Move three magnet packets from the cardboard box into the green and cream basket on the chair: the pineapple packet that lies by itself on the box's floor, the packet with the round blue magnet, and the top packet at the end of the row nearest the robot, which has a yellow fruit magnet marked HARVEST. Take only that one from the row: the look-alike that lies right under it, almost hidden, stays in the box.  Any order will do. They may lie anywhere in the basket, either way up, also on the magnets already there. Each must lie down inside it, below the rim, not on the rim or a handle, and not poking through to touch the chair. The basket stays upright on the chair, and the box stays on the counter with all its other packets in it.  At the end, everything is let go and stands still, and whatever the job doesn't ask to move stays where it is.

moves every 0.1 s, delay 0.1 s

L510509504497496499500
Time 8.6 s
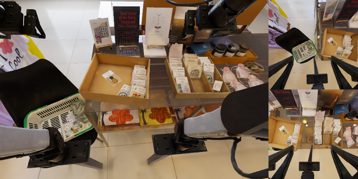C555 R553562350495588547600501508098 L419564340497589546600501504098

L521517509494493498500
L535530515491487496495
L540537520488481495495
L543543524487474495493
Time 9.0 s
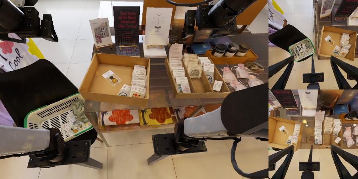C555 R553562350495588547600501508098 L431571343500593537600498507094

L544545526486470496500
L546546526486468496494
L547546525486467496500
L548544526487467496494
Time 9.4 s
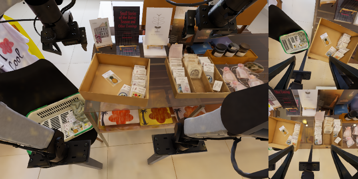C555 R553562350495588547600501508098 L451591350497599514595498532085

L550539527489468496500
L548541526489468495494
L547546522487469494500
L540555516489475494500
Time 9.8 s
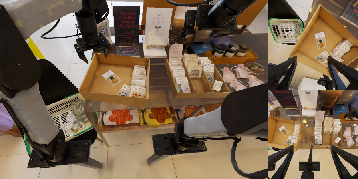C555 R553562350495588547600501508098 L466608359498600500583502556079

L536562512492481495500
L525562506496488496500
L517564502497492497500
L510556500498495498500
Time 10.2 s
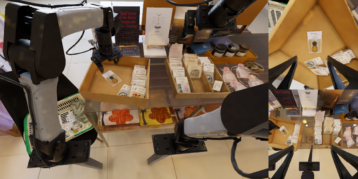C555 R553562350495588547600501508098 L472625361501600495577503564079

L508547502500497499500
L507528502
L506515500
L505507498
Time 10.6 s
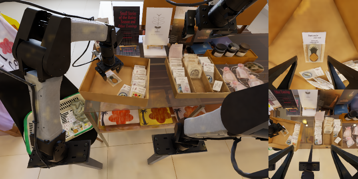C555 R553562350495588547600501508098 L473635363502600498575500566079

L503506495497499500500
L501506492496499500500
L501506491495499500500
L501506491495499501500
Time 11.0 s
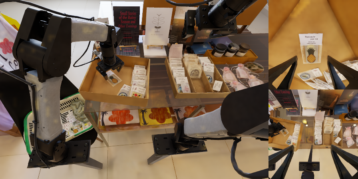C555 R553562350495588547600501508098 L474635363502600498575500566079

L500505492496499501500
L499503493497500501500
L498500494
L497500495
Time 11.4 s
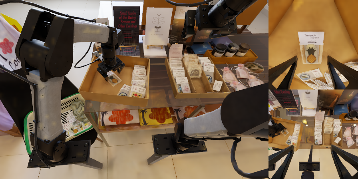C555 R553562350495588547600501508098 L474637362502600496575501566079

L498499497
L499499498
hold
hold
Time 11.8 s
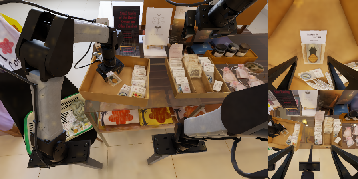C555 R553562350495588547600501508098 L474637361501600495575503566079

hold
L502504501
L504510502
L504512502
L504514503
L504514505
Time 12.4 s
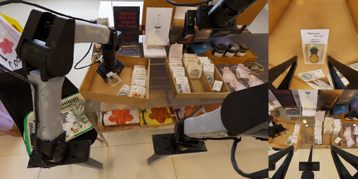C555 R553562350495588547600501508098 L474639360500600493575505566079

L504512507
L504509508503499499500
L504508508503499499500
L504508508503499499500
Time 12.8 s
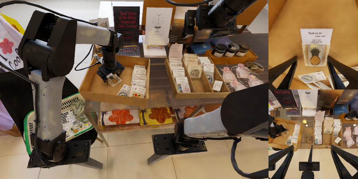C555 R553562350495588547600501508098 L474640359500600492575505566079

L504508508503500499500
L504508508503500499500
L504507507
L504507506
L503507505
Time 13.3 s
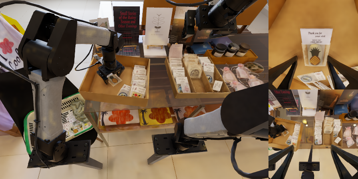C555 R553562350495588547600501508098 L474641361501600494575503567078

L501504501
L501504501
L501504501
L501504501
L501504501
L501504501
L501504501
L501504501
L501504501
L501504501
L501504501500500500467
L501504501500500500467
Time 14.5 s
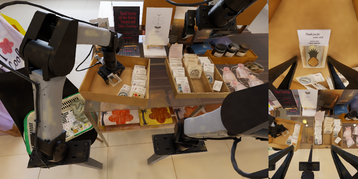C555 R553562350495588547600501508098 L475641362502600496575501567063

L498503498499500501482
L498503498498500501487
L498489497498500501487
L498476498498500501487
L498454499
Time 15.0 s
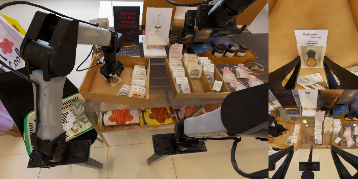C555 R553562350495588547600501508098 L475641362502600495575501567059

L498433498
L497424497
L495422491
L493439486
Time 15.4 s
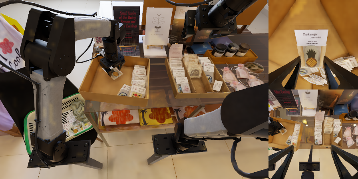C555 R553562350495588547600501508098 L477627366503600497575500567059

L492455484
L492468483
L493470487
L495470491
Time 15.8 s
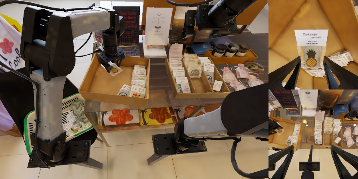C555 R553562350495588547600501508098 L476624364501600493574504567059

L495470492
L496471494
L497476496
L498487497
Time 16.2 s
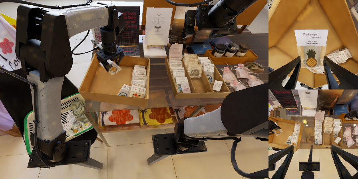C555 R553562350495588547600501508098 L476616362502600495575502567059

L498498498
L498504499
L499505500
L500505501
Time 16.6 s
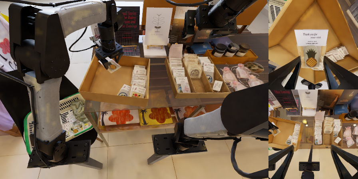C555 R553562350495588547600501508098 L475615361502600495575502567059

L500504502
L500504502
L500504502
L500504502
L500504501
L500504501
L492495498
L484486494
L467481485500502500490
L450475477
L433475466501504500490
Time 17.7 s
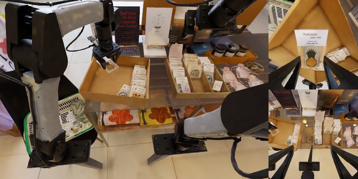C555 R553562350495588547600501508098 L465612359502600493574503567059

L426479463502506499490
L424488460501509500490
L426494464502510500490
L429502467502512499490
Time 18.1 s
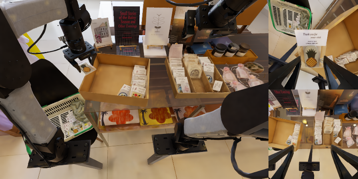C555 R553562350495588547600501508098 L439609346502600491574504567059

L430508469503513499490
L431516470504514500490
L433522471505514500490
L436530473506515501490
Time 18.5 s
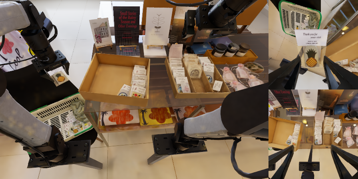C555 R553562350495588547600501508098 L418613335504599489576504564060

L437536476506515501490
L439541479506515502490
L438543482507515503490
L440551483506515503490
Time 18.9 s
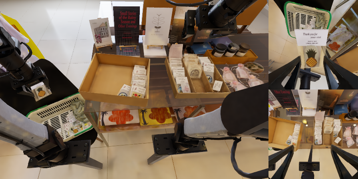C555 R553562350495588547600501508098 L398625325505600492580501560059

L441559483504515502490
L446565485504514503490
L449568488504514504490
L457572491504512504490
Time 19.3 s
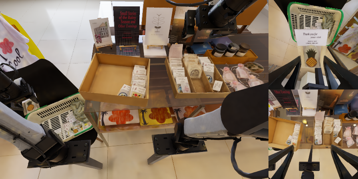C555 R553562350495588547600501508098 L381645317507599491584499554059

L460575493504510505490
L468580495504508505490
L474582497504506505490
L481583500504505506490
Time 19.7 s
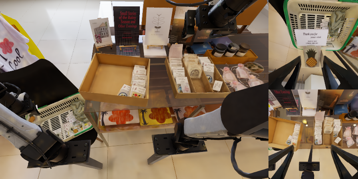C555 R553562350495588547600501508098 L373674313509599491587497549059

L484582503504503506490
L483580507505503507490
L479579510505502508490
L479579510505501508490
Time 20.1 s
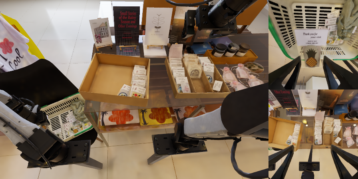C555 R553562350495588547600501508098 L373698312509599491588496548059

L482579508504501508490
L485571505504501506490
L488562503503501505490
L490547502503501504490
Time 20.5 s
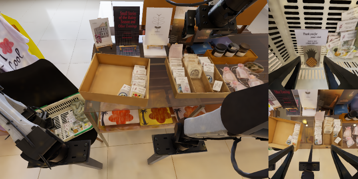C555 R553562350495588547600501508098 L371723313506600493588498547059

L492536502502501504490
L495528500501501503490
L497525499
L499517498
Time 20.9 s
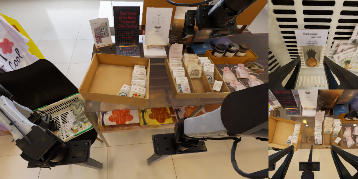C555 R553562350495588547600501508098 L368734314504600495588499547059

L501510497
L502504497
L501503497
L501504497500501501514
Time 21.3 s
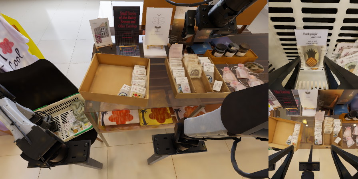C555 R553562350495588547600501508098 L368735314503600495588500547059

L501504497500501501513
L502504497500500501510
L502503497
L502501497
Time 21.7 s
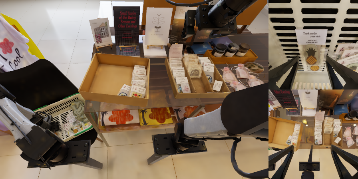C555 R553562350495588547600501508098 L368736314502600495588500547072

L502500497
L503500497
L503500497
L502500498
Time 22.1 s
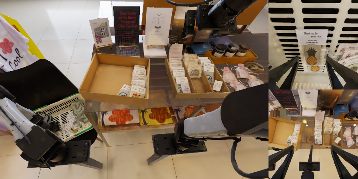C555 R553562350495588547600501508098 L368736314502600496588500547072

L502500498
hold
hold
hold
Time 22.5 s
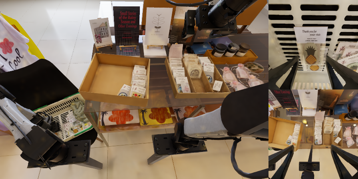C555 R553562350495588547600501508098 L369736313503600495588500547072

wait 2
L499484501
L499468501
L496443503
L485422510502500503500
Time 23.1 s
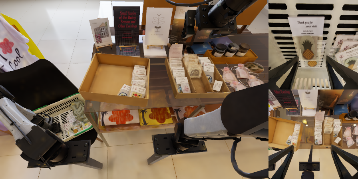C555 R553562350495588547600501508098 L375729309507599492588497547072

L477407516503500505500
L478403517504500505500
L489404510
L499407504
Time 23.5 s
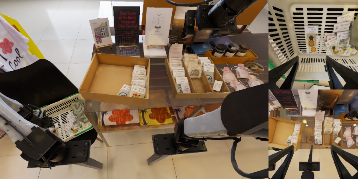C555 R553562350495588547600501508098 L368703314501600496588501547072

L505409501
L507408500498500497500
L512407499498500497500
L518407498498500496500
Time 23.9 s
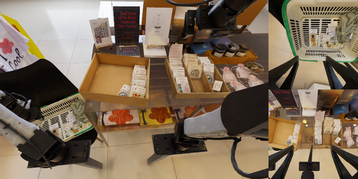C555 R553562350495588547600501508098 L366672315498600498588503547072

L530410498497500495500
L539412499496500494500
L551417500496505489500
L558419500496509485500
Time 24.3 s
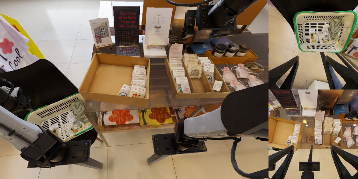C555 R553562350495588547600501508098 L375647316501600496590501543072

L564423503497513482500
L570425507499515481500
L581430509500517479500
L587434508501518478500
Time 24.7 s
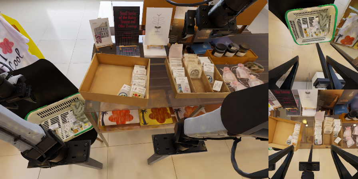C555 R553562350495588547600501508098 L392628319513599492595490528072

L592439508501518477500
L594443507501517477500
L596450507501516477500
L597455507501514477500
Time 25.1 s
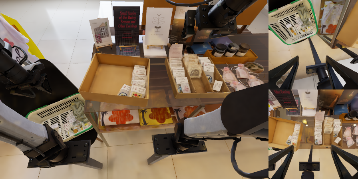C555 R553562350495588547600501508098 L414616323526596487597475508072

L598463507501512478500
L598468508501511478500
L598474509501510478505
L596477511501510478505
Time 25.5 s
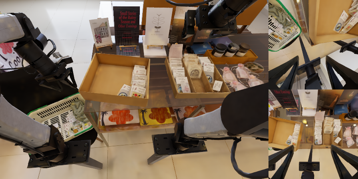C555 R553562350495588547600501508098 L446611325539589478589458486075

L595481514500509478500
L595485519500509478500
L595493520500510477500
L595498519501511476500
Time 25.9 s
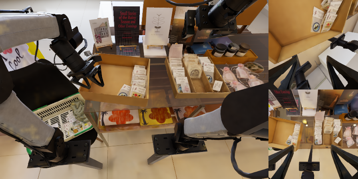C555 R553562350495588547600501508098 L470611328546583470580446474076

L584511516502507480500
L574521514502503483500
L556523512502499487500
L542524508501497490500
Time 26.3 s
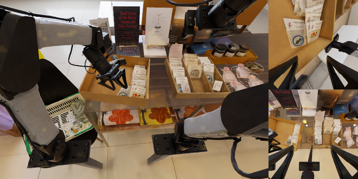C555 R553562350495588547600501508098 L491621331552578465570438466076

L527513505500496492500
L520501504500497492500
L515492503499498493500
L513491499498499493500
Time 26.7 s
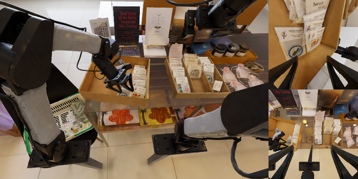C555 R553562350495588547600501508098 L495626332554578468570437467076

L512491497498499494500
L512491497498499494500
L510492497498500495500
L507493497498500496500
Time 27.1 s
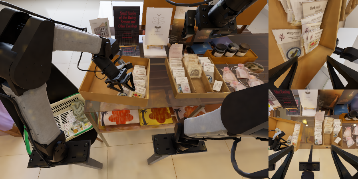C555 R553562350495588547600501508098 L497625332557576468569435468076

L504495499
L502497500
L500498500
hold
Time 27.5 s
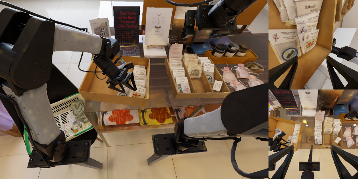C555 R553562350495588547600501508098 L498624332559574467567432469076

hold
L506507497
L513515493
L517521491
L517525490
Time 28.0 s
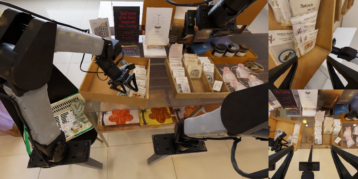C555 R553562350495588547600501508098 L501626329559574466566432468076

L512522496
L508519499
L504514502
L502512501
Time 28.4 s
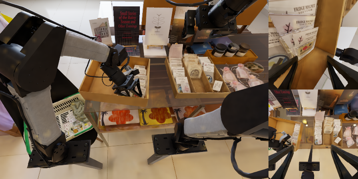C555 R553562350495588547600501508098 L505630328559573466567432469076

L501512500
L501512500
L500512500
L500512500
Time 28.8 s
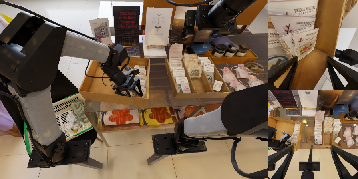C555 R553562350495588547600501508098 L505630328560573466567432470076

L499512500
L499512500
L499512500
L498511500
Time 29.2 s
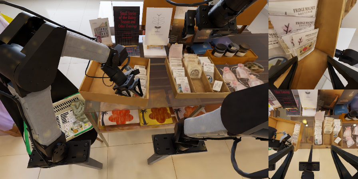C555 R553562350495588547600501508098 L506630328560573466566431470076

L498511500
L498511500
L498511500
L498511500
L498511500
L499504500
L500497500
L495497500
L491497501
L488499502
L486501502
L487504501
L488507501
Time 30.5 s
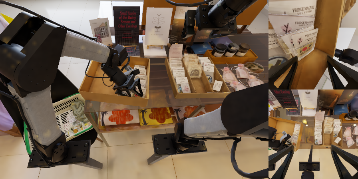C555 R553562350495588547600501508098 L505630328560572466565431469076

L488508501501500503500
L489509501501500503500
L489509501501500504500
L488509500500500504500
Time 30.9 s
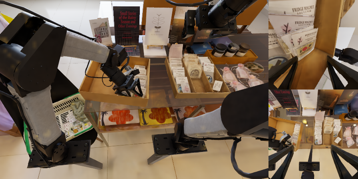C555 R553562350495588547600501508098 L505630328561572466564430469076

L488509500500500504500
L488509500500499504500
L488509500500499505500
L489508501501499505500
L490508501501500505500
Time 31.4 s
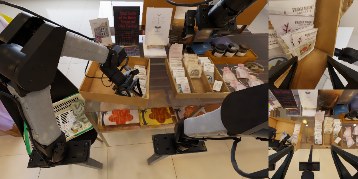C555 R553562350495588547600501508098 L505629328562570466563429469076

L490508501501499505500
L491508501500499505500
L491508501500499506500
L491508501500499506500
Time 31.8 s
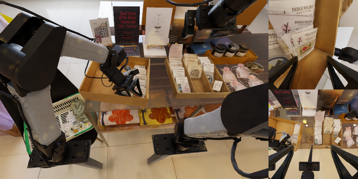C555 R553562350495588547600501508098 L505630327561571466564430468076

L491508501500499506500
L491508501500499506500
L491508501500499506500
L491508501500499506500
L491508501500499506500
L497501500500499506500
L503495500500499505500
L502491500500499506500
L500487501501499505500
L498486502501499503500
L500481502
L502480503500499496500
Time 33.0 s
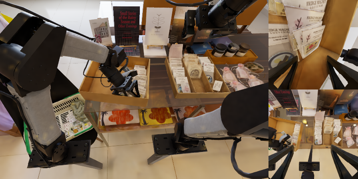C555 R553562350495588547600501508098 L501632327555577466570436469076

L502480503501500494500
L505480503501500494500
L508479501501501493500
L509479500501501493500
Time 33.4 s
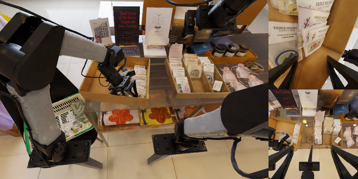C555 R553562350495588547600501508098 L499633328554577467571437470076

L510479500501501493500
L510479500501501493500
L510479500501501493500
L510479500501501493500
L510480501502501493500
L510482502502501494500
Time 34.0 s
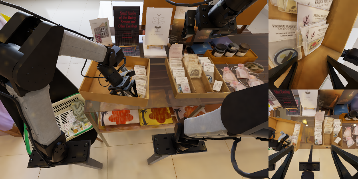C555 R553562350495588547600501508098 L500630327556576466570435470076

L507488503501501495500
L504495502
hold
L500502499
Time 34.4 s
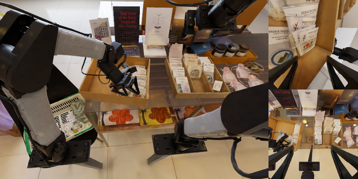C555 R553562350495588547600501508098 L502627328559574467567432469076

L500503500
L499503500
L499503500
L499503500
L500502500
L500502500
L500502500
L499502500
L500508500
L501513500
L501516500
L501518500
L501517499
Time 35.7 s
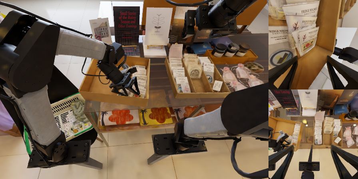C555 R553562350495588547600501508098 L502628329559574467567432469076

L501515498
L502514496
L502514495
L504513494
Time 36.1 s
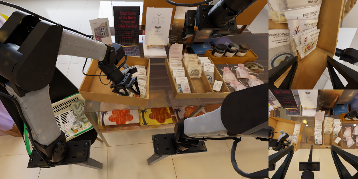C555 R553562350495588547600501508098 L503629329559574468566432467076

L505513494
L506513494
L506513494498499502500
L505513495498498502500
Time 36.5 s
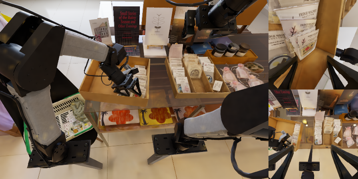C555 R553562350495588547600501508098 L504630329559574467566432467076

L503512496498498502500
L501512497498498502500
L500513496498498502500
L500513496498499502500
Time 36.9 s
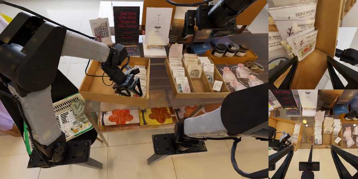C555 R553562350495588547600501508098 L505630329559573467566432467076

L500513496498499502500
L499511496498499502500
L499510496
L499503499
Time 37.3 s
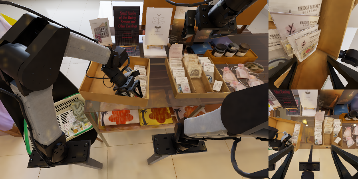C555 R553562350495588547600501508098 L505633327559573466567432469076

L500498503
L500498502
L499498501
L499498501
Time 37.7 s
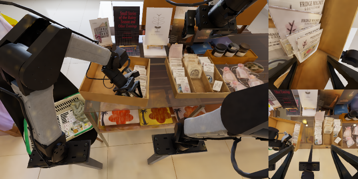C555 R553562350495588547600501508098 L505633327559573466567432469076

L499498501
L499498501
L500498501
L500498501
L500498501
L499500502
L498502502
L493502505
L488502507
L483502508
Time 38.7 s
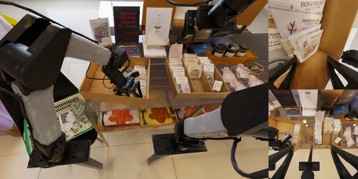C555 R553562350495588547600501508098 L505633328559574467567432469076

L479502510
L477503509
L476503508
L476504507499502502500
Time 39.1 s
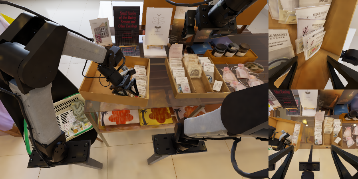C555 R553562350495588547600501508098 L500633331561573468566431469076

L477504507499502503500
L483504504498502503500
L489504500498502502500
L492498500499502504500
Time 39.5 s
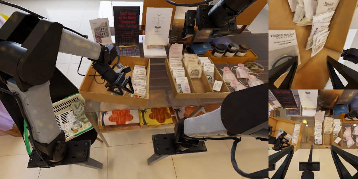C555 R553562350495588547600501508098 L495633333560574469567433468076

L491492502500502507500
L485494507506502519500
L482495512511503528500
L477498515515503536500
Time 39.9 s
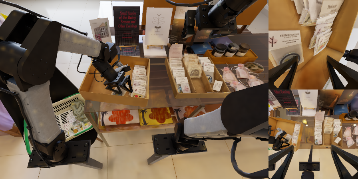C555 R553562350495588547600501508098 L492633336549583472574444464076

L475497516518502540500
L470497518519501542500
L467497520520499543500
L472495516515498532500
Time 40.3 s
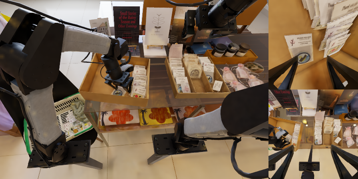C555 R553562350495588547600501508098 L488634340515598487586481452076

L477496511509497521500
L482498506503497512500
L487497504501498508500
L491497503500498505500
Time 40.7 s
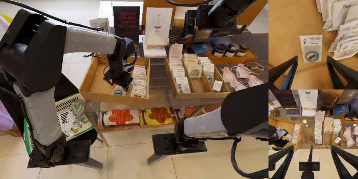C555 R553562350495588547600501508098 L484634342500600495587497451076

L493497502500498504500
L495498501500498503500
L496500499
L498501500
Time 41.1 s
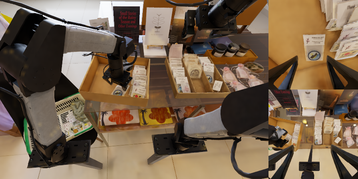C555 R553562350495588547600501508098 L483633343497600496588501453076

hold
hold
hold
hold
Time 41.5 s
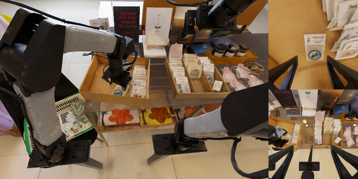C555 R553562350495588547600501508098 L482633343496600496588501453076

hold
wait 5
L502506494500499500500
L504512488500498500500
L503517489
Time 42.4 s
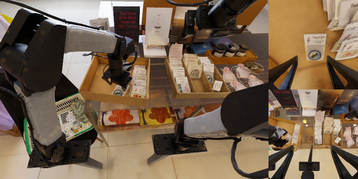C555 R553562350495588547600501508098 L482634342496600495589501454076

L502521491
L503517497
L502516499
L502515498
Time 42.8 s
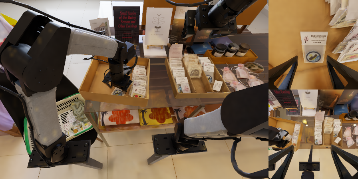C555 R553562350495588547600501508098 L483638341496600495589501455076

L501515497
L501512497
L500509496
L500507496
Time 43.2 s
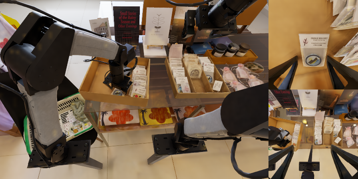C555 R553562350495588547600501508098 L483640341496600495589501455076

L500506495
L500506495
L499506495
L500505496
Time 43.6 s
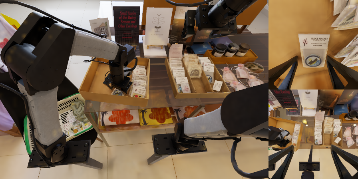C555 R553562350495588547600501508098 L483641341496600495589501455076

L501503498
L500502497
L500502497
L500502497
L500502497
L500502497
L500502497
L500502497
L500502497
L500502497
L500503497499500500469
L500503497499500500469
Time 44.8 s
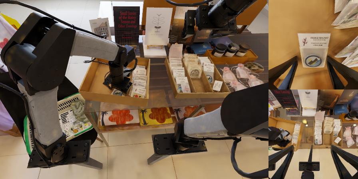C555 R553562350495588547600501508098 L483641341497600496589501455062

L499502498499500500483
L498502498499500500486
L498489498499500500486
L498475498499500500486
L499454498
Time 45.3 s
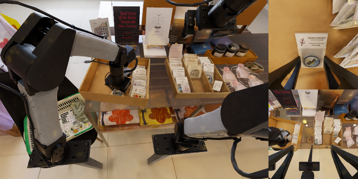C555 R553562350495588547600501508098 L483640340496600494589501455060

L499433498
L501421502
L499419499
L495442494
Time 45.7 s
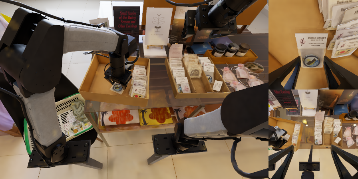C555 R553562350495588547600501508098 L485625343497600497589501455060

L493464490
L493479490
L495482493
L498482497
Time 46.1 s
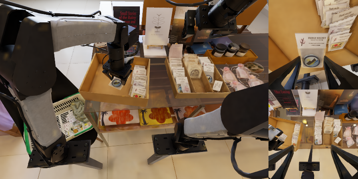C555 R553562350495588547600501508098 L483620341495600493589501455060

L499482498
L500482500
L501485501502500498490
L500491501
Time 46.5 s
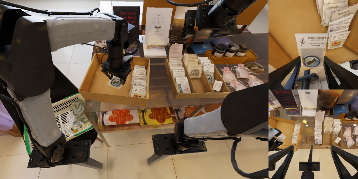C555 R553562350495588547600501508098 L483616341496600495589501455060

hold
hold
L500502501
L500502501
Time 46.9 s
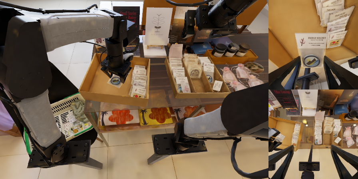C555 R553562350495588547600501508098 L483615340496600495589501455060

L500502501
L501502501
L501502501
L500502501
L500502501
L501502501
L492493498
L483484497
L464479492500496500490
L446474486501492500490
L428480479500488500490
L419491473498486501490
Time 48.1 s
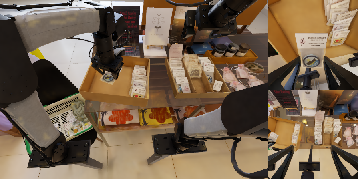C555 R553562350495588547600501508098 L466607339499600498594501466060

L417500472496485502490
L418504472496485502490
L420507473496486501490
L421509473497487501490
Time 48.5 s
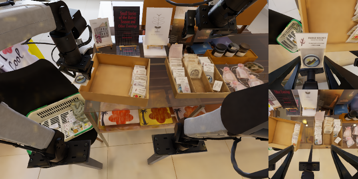C555 R553562350495588547600501508098 L441607334499600497599501487060

L424517473497487500490
L427524474497488500490
L430533478499488500490
L432539484501489501490
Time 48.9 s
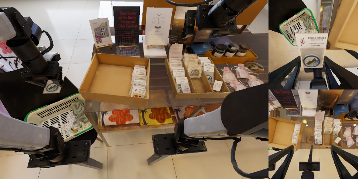C555 R553562350495588547600501508098 L415612325501600493600500510060

L434548488502489501490
L435555491501489501490
L437562492501488501490
L439565493502488502490
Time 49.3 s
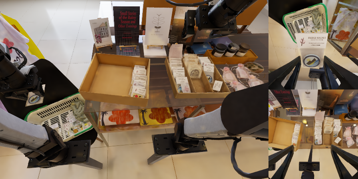C555 R553562350495588547600501508098 L392628318503600492595499531060

L443569494502487502490
L447573495502485503490
L454578496502489503490
L460582496502493503490
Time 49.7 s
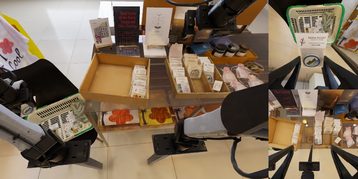C555 R553562350495588547600501508098 L378647315505600492589499545060

L468585497502498504490
L474587498503501504490
L480587501503502504490
L484588502503502505490
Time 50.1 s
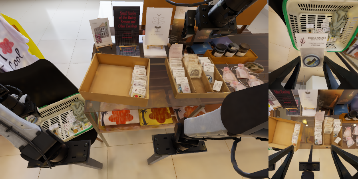C555 R553562350495588547600501508098 L372674313507599492588498548060

L485587505503502505490
L484586507504502506490
L485585506504501506490
L488585503503501505490
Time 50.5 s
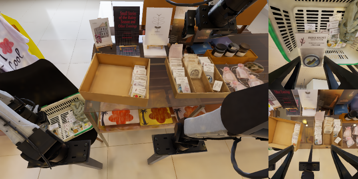C555 R553562350495588547600501508098 L370702314506600493588498547060

L492578500502501504490
L495570499502501503490
L498554497
L499543497
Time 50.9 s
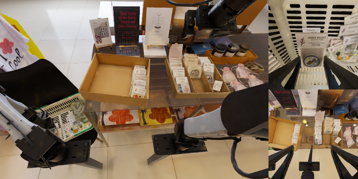C555 R553562350495588547600501508098 L367726315503600495588500547060

L502534495
L504531494
L508524492
L510517491
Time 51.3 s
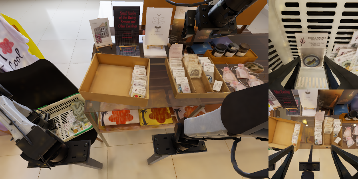C555 R553562350495588547600501508098 L366732316501600496588501547060

L511512491
L509510492
L509510492499500499514
L510510491499500499512
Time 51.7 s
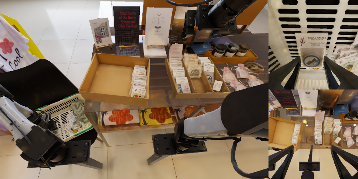C555 R553562350495588547600501508098 L366733316501600496588501547062

L510509491499500498509
L507506493
L504503496
L502500499
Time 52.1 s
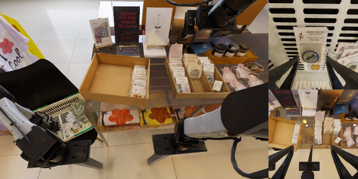C555 R553562350495588547600501508098 L368735314502600495588500547072

hold
L502500500
L502500500
L502500500
L502500500
L502500500
hold
L502500499
L502500499
L502485499
L501469500
L497445503
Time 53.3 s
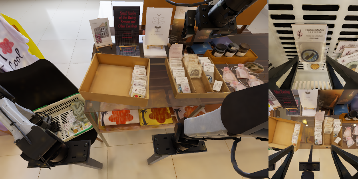C555 R553562350495588547600501508098 L373733310507599492588498547072

L485423511502500504500
L476409518503500506500
L476404517503500506500
L487406510502500503500
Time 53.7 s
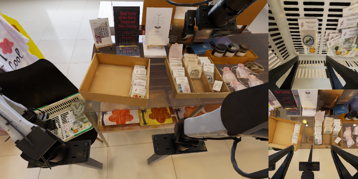C555 R553562350495588547600501508098 L369711312503600495588500547072

L498409504
L504410501
L505409500
L510408500498500498500
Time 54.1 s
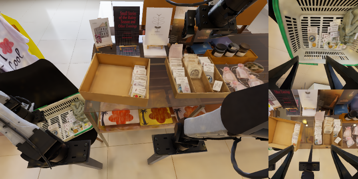C555 R553562350495588547600501508098 L367683314500600497588502547072

L516409499498500497500
L527412499497500496500
L536414498496499495500
L547418499496501494504
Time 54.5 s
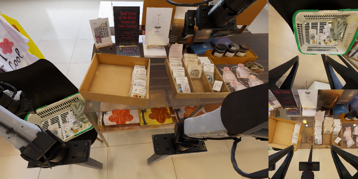C555 R553562350495588547600501508098 L371653317498600498589502545072

L553420499496504493500
L560425500497506493500
L564427502498507492500
L569431506499507493500
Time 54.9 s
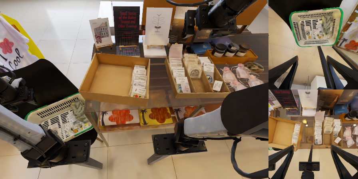C555 R553562350495588547600501508098 L385635318502600495593500536075

L571435508500507493500
L576442507500506493500
L579447506500505493500
L582454506500504493500
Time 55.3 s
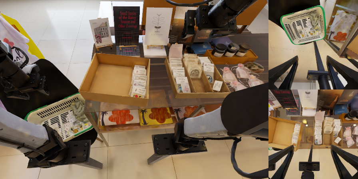C555 R553562350495588547600501508098 L407619323506600495598495522075

L583458507500504493500
L583466507501503493500
L582472508501502494500
L582478508502501494505
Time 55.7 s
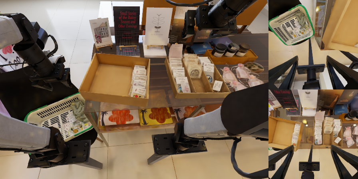C555 R553562350495588547600501508098 L435612327510599492599491507075

L582482511502500494505
L582487513502500494500
L582491517501500494500
L584492520503501493500
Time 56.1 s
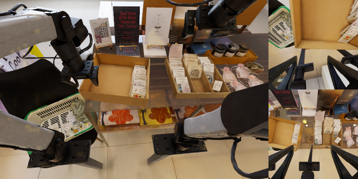C555 R553562350495588547600501508098 L461610328511599489599488496080

L585490523505501492500
L585498520505502491500
L584506517505504491500
L572521510504501493500
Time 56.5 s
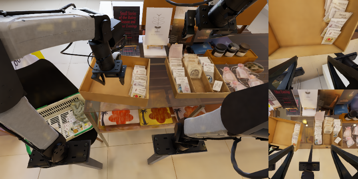C555 R553562350495588547600501508098 L487613332514598489598484486080

L561531505504498494500
L544530503504495494500
L532529501504495494500
L519517502503495495500
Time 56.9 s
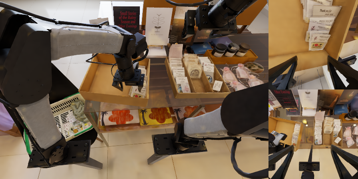C555 R553562350495588547600501508098 L500625331516598489597483484080

L514506505503496496500
L512498506503496496500
L510496505502497496500
L508496503502498497500
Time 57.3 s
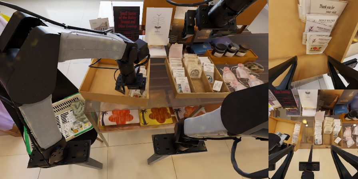C555 R553562350495588547600501508098 L502628331517598490597482486080

L507497502501498498500
L506497501
L504497501
L503497501
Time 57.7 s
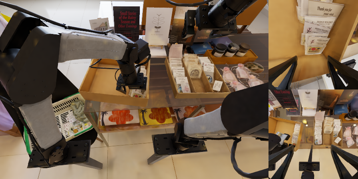C555 R553562350495588547600501508098 L503627331518598491597481488080

L502497502
L502497502
L502497501
L502497502
L501497502
L501498501
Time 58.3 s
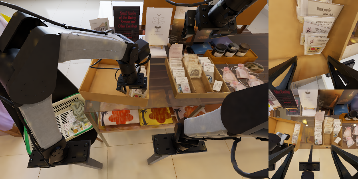C555 R553562350495588547600501508098 L504627331519598492597480488080

hold
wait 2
L503506499495500500500
L506513498490500500500
L507519497491500500500
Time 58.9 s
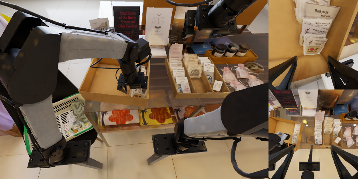C555 R553562350495588547600501508098 L507629332521597489597478488080

L502522494493500501500
L498518493496500501500
L498517494
L498519494
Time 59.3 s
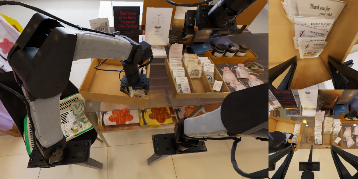C555 R553562350495588547600501508098 L507631332520597486597478489080

L499521493497500501500
L499520493497500501500
L499519493
L498516493
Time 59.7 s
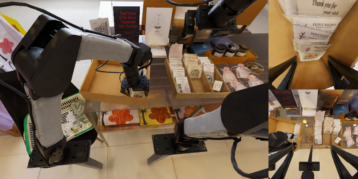C555 R553562350495588547600501508098 L508635332520597485597478489080

L498514492
L497512492
L497512492
L497511492498500502500
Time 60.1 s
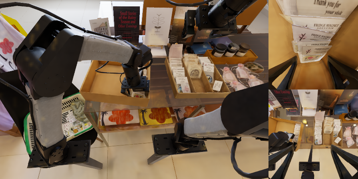C555 R553562350495588547600501508098 L508635332521597486597478489080

L497511492498500502500
L497509493
L497506496
L498502499
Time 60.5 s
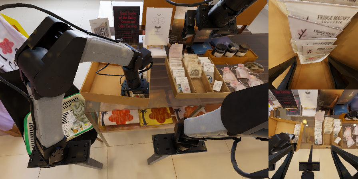C555 R553562350495588547600501508098 L508638330519597484597479489080

hold
hold
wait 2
L499500500500500500495
L499500501500500500495
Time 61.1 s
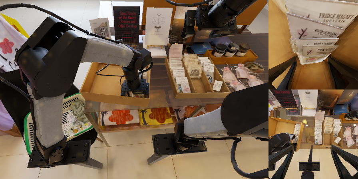C555 R553562350495588547600501508098 L508638330520597484597479489078

L499500501500500500491
L499500501500500500491
L499500501500500500491
L499500501500500500491
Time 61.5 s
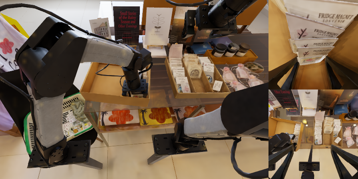C555 R553562350495588547600501508098 L508638330520597484597478489065

L499500501500500500491
L499500500500500500491
L499500500500500500495
L500500500500500500495
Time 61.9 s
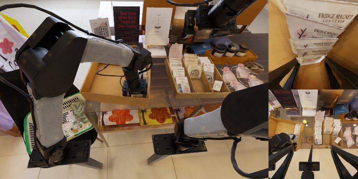C555 R553562350495588547600501508098 L508638330520597484597478489064

L498493500500500500495
L497487501500500500505
L495479502
L493471503
L494472503
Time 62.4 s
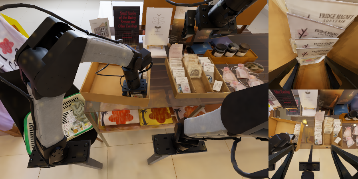C555 R553562350495588547600501508098 L506637330519597483597480491064

L497474503
L500477502502502498500
L501477503503502498500
L501477503503502498500
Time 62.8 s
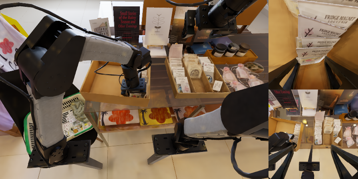C555 R553562350495588547600501508098 L506636330518597482598480491064

L501480503502501498500
L501487502
L500496502
L499502500
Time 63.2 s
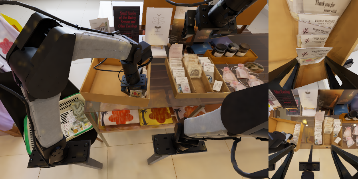C555 R553562350495588547600501508098 L506630330519597483597479489064

L500502501
L501502501
L501502501
L501502501
L501502501
L501502501
L501502501
L501502501
L501502500
L498490502
L495477503
L488457505
L481441503
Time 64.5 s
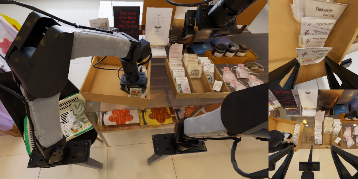C555 R553562350495588547600501508098 L506626333520597484597478490064

L459437496500498500500
L440439489499495501500
L421461480497492502500
L412483475495490503500
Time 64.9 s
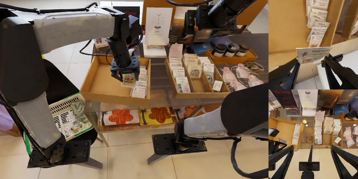C555 R553562350495588547600501508098 L492606337525596491597475496064

L410503469493490504500
L413507471494491503500
L417505473496492502500
L419504474497493501500
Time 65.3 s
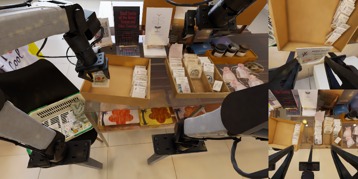C555 R553562350495588547600501508098 L458605331524597493596477517064

L420506473497493500500
L422509472496494500500
L424516472496495500500
L427521473496496500500
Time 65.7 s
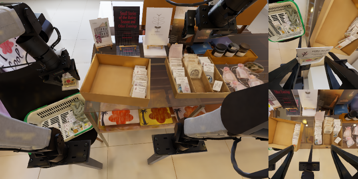C555 R553562350495588547600501508098 L433607328525597497592477531064

L430530473496496500500
L431538476496496500500
L434551479496496500500
L434557483497496501500
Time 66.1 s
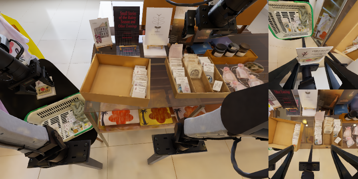C555 R553562350495588547600501508098 L409615322528596500586475545064

L436561486498495502500
L437564488499494503500
L442569489499493503500
L446573489498492503500
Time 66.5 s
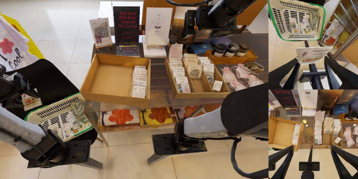C555 R553562350495588547600501508098 L389633318529596503579474555064

L453578490498494503500
L457581492498495503500
L463583495499499504500
L466584498500501505500
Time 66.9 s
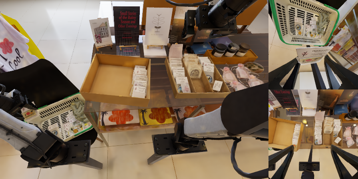C555 R553562350495588547600501508098 L376661315531595504573473563064

L474586499500502506500
L481588499500502506500
L487589498499502505500
L490590498499502505500
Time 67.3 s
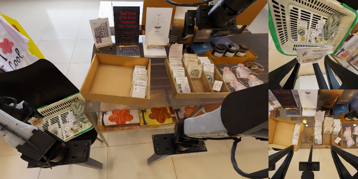C555 R553562350495588547600501508098 L372689315530595504574474562064

L491589498499502505500
L493589496499502504500
L495581495498501503500
L497573494498501502500
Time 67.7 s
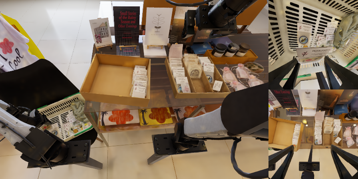C555 R553562350495588547600501508098 L369713316528596506575474561064

L501556493497501502500
L504545492497501501500
L507535491496501500500
L508533490496501499500
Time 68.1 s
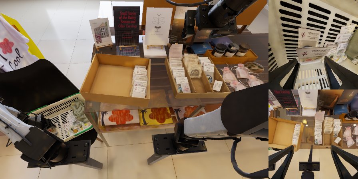C555 R553562350495588547600501508098 L367727317526596507575476561064

L511524489496501499500
L513517488495501498500
L514511487495501498500
L513510488495501498500
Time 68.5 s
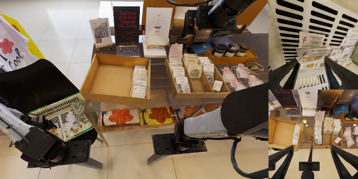C555 R553562350495588547600501508098 L366731317525597507576476561063

L514510487495501498518
L514510487495501498518
L513509489496501498512
L510506492497501498500
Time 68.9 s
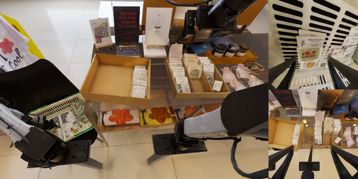C555 R553562350495588547600501508098 L368733315526596505576477561081

L507503495
L504500498
L503499499
L504499499
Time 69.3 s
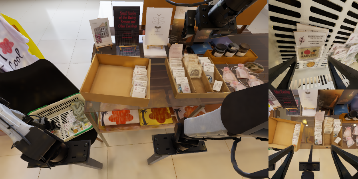C555 R553562350495588547600501508098 L369734314526596503576477561081

L503499499
L502499500
hold
hold
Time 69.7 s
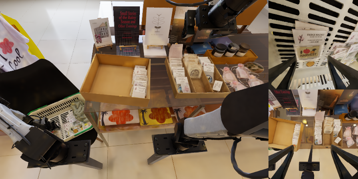C555 R553562350495588547600501508098 L370734314527596503576477561081

L497484499
L494469498
L490445500
L479424506502500503500
L472414511503500506500
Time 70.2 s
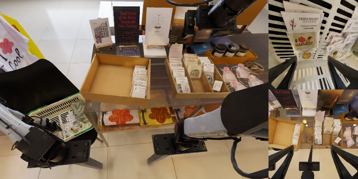C555 R553562350495588547600501508098 L374724310531595500575475561081

L475414511503500505500
L485429506
L494443501
L499464499
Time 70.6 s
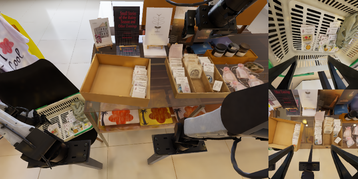C555 R553562350495588547600501508098 L368701314526597503576477560081

L501478498
L498486499
L497487500
L494487502
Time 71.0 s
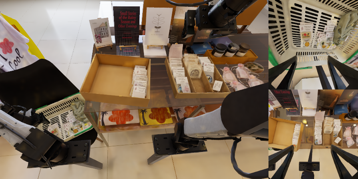C555 R553562350495588547600501508098 L369699313528596502576476561081

L494487502
L493488502
L494491502
L497496501
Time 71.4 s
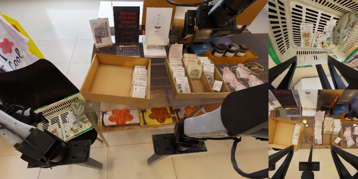C555 R553562350495588547600501508098 L367697313527596503576477561081

hold
hold
hold
hold
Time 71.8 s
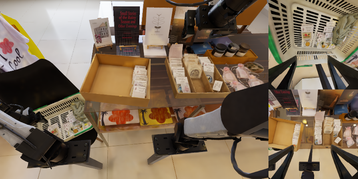C555 R553562350495588547600501508098 L367696313527596503576477561081

hold
hold
hold
hold
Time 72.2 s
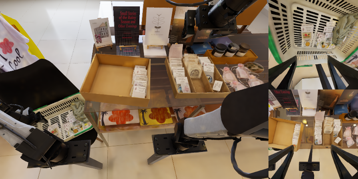C555 R553562350495588547600501508098 L367696313527596503576477561081

hold
hold
hold
hold
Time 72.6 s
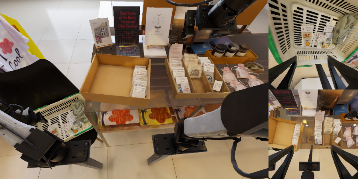C555 R553562350495588547600501508098 L367696313527596503576477561081

hold
hold
hold
hold
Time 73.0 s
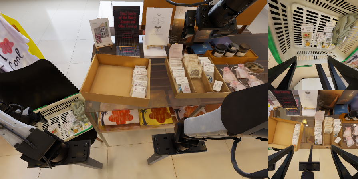C555 R553562350495588547600501508098 L367696313527596503576477561081

done
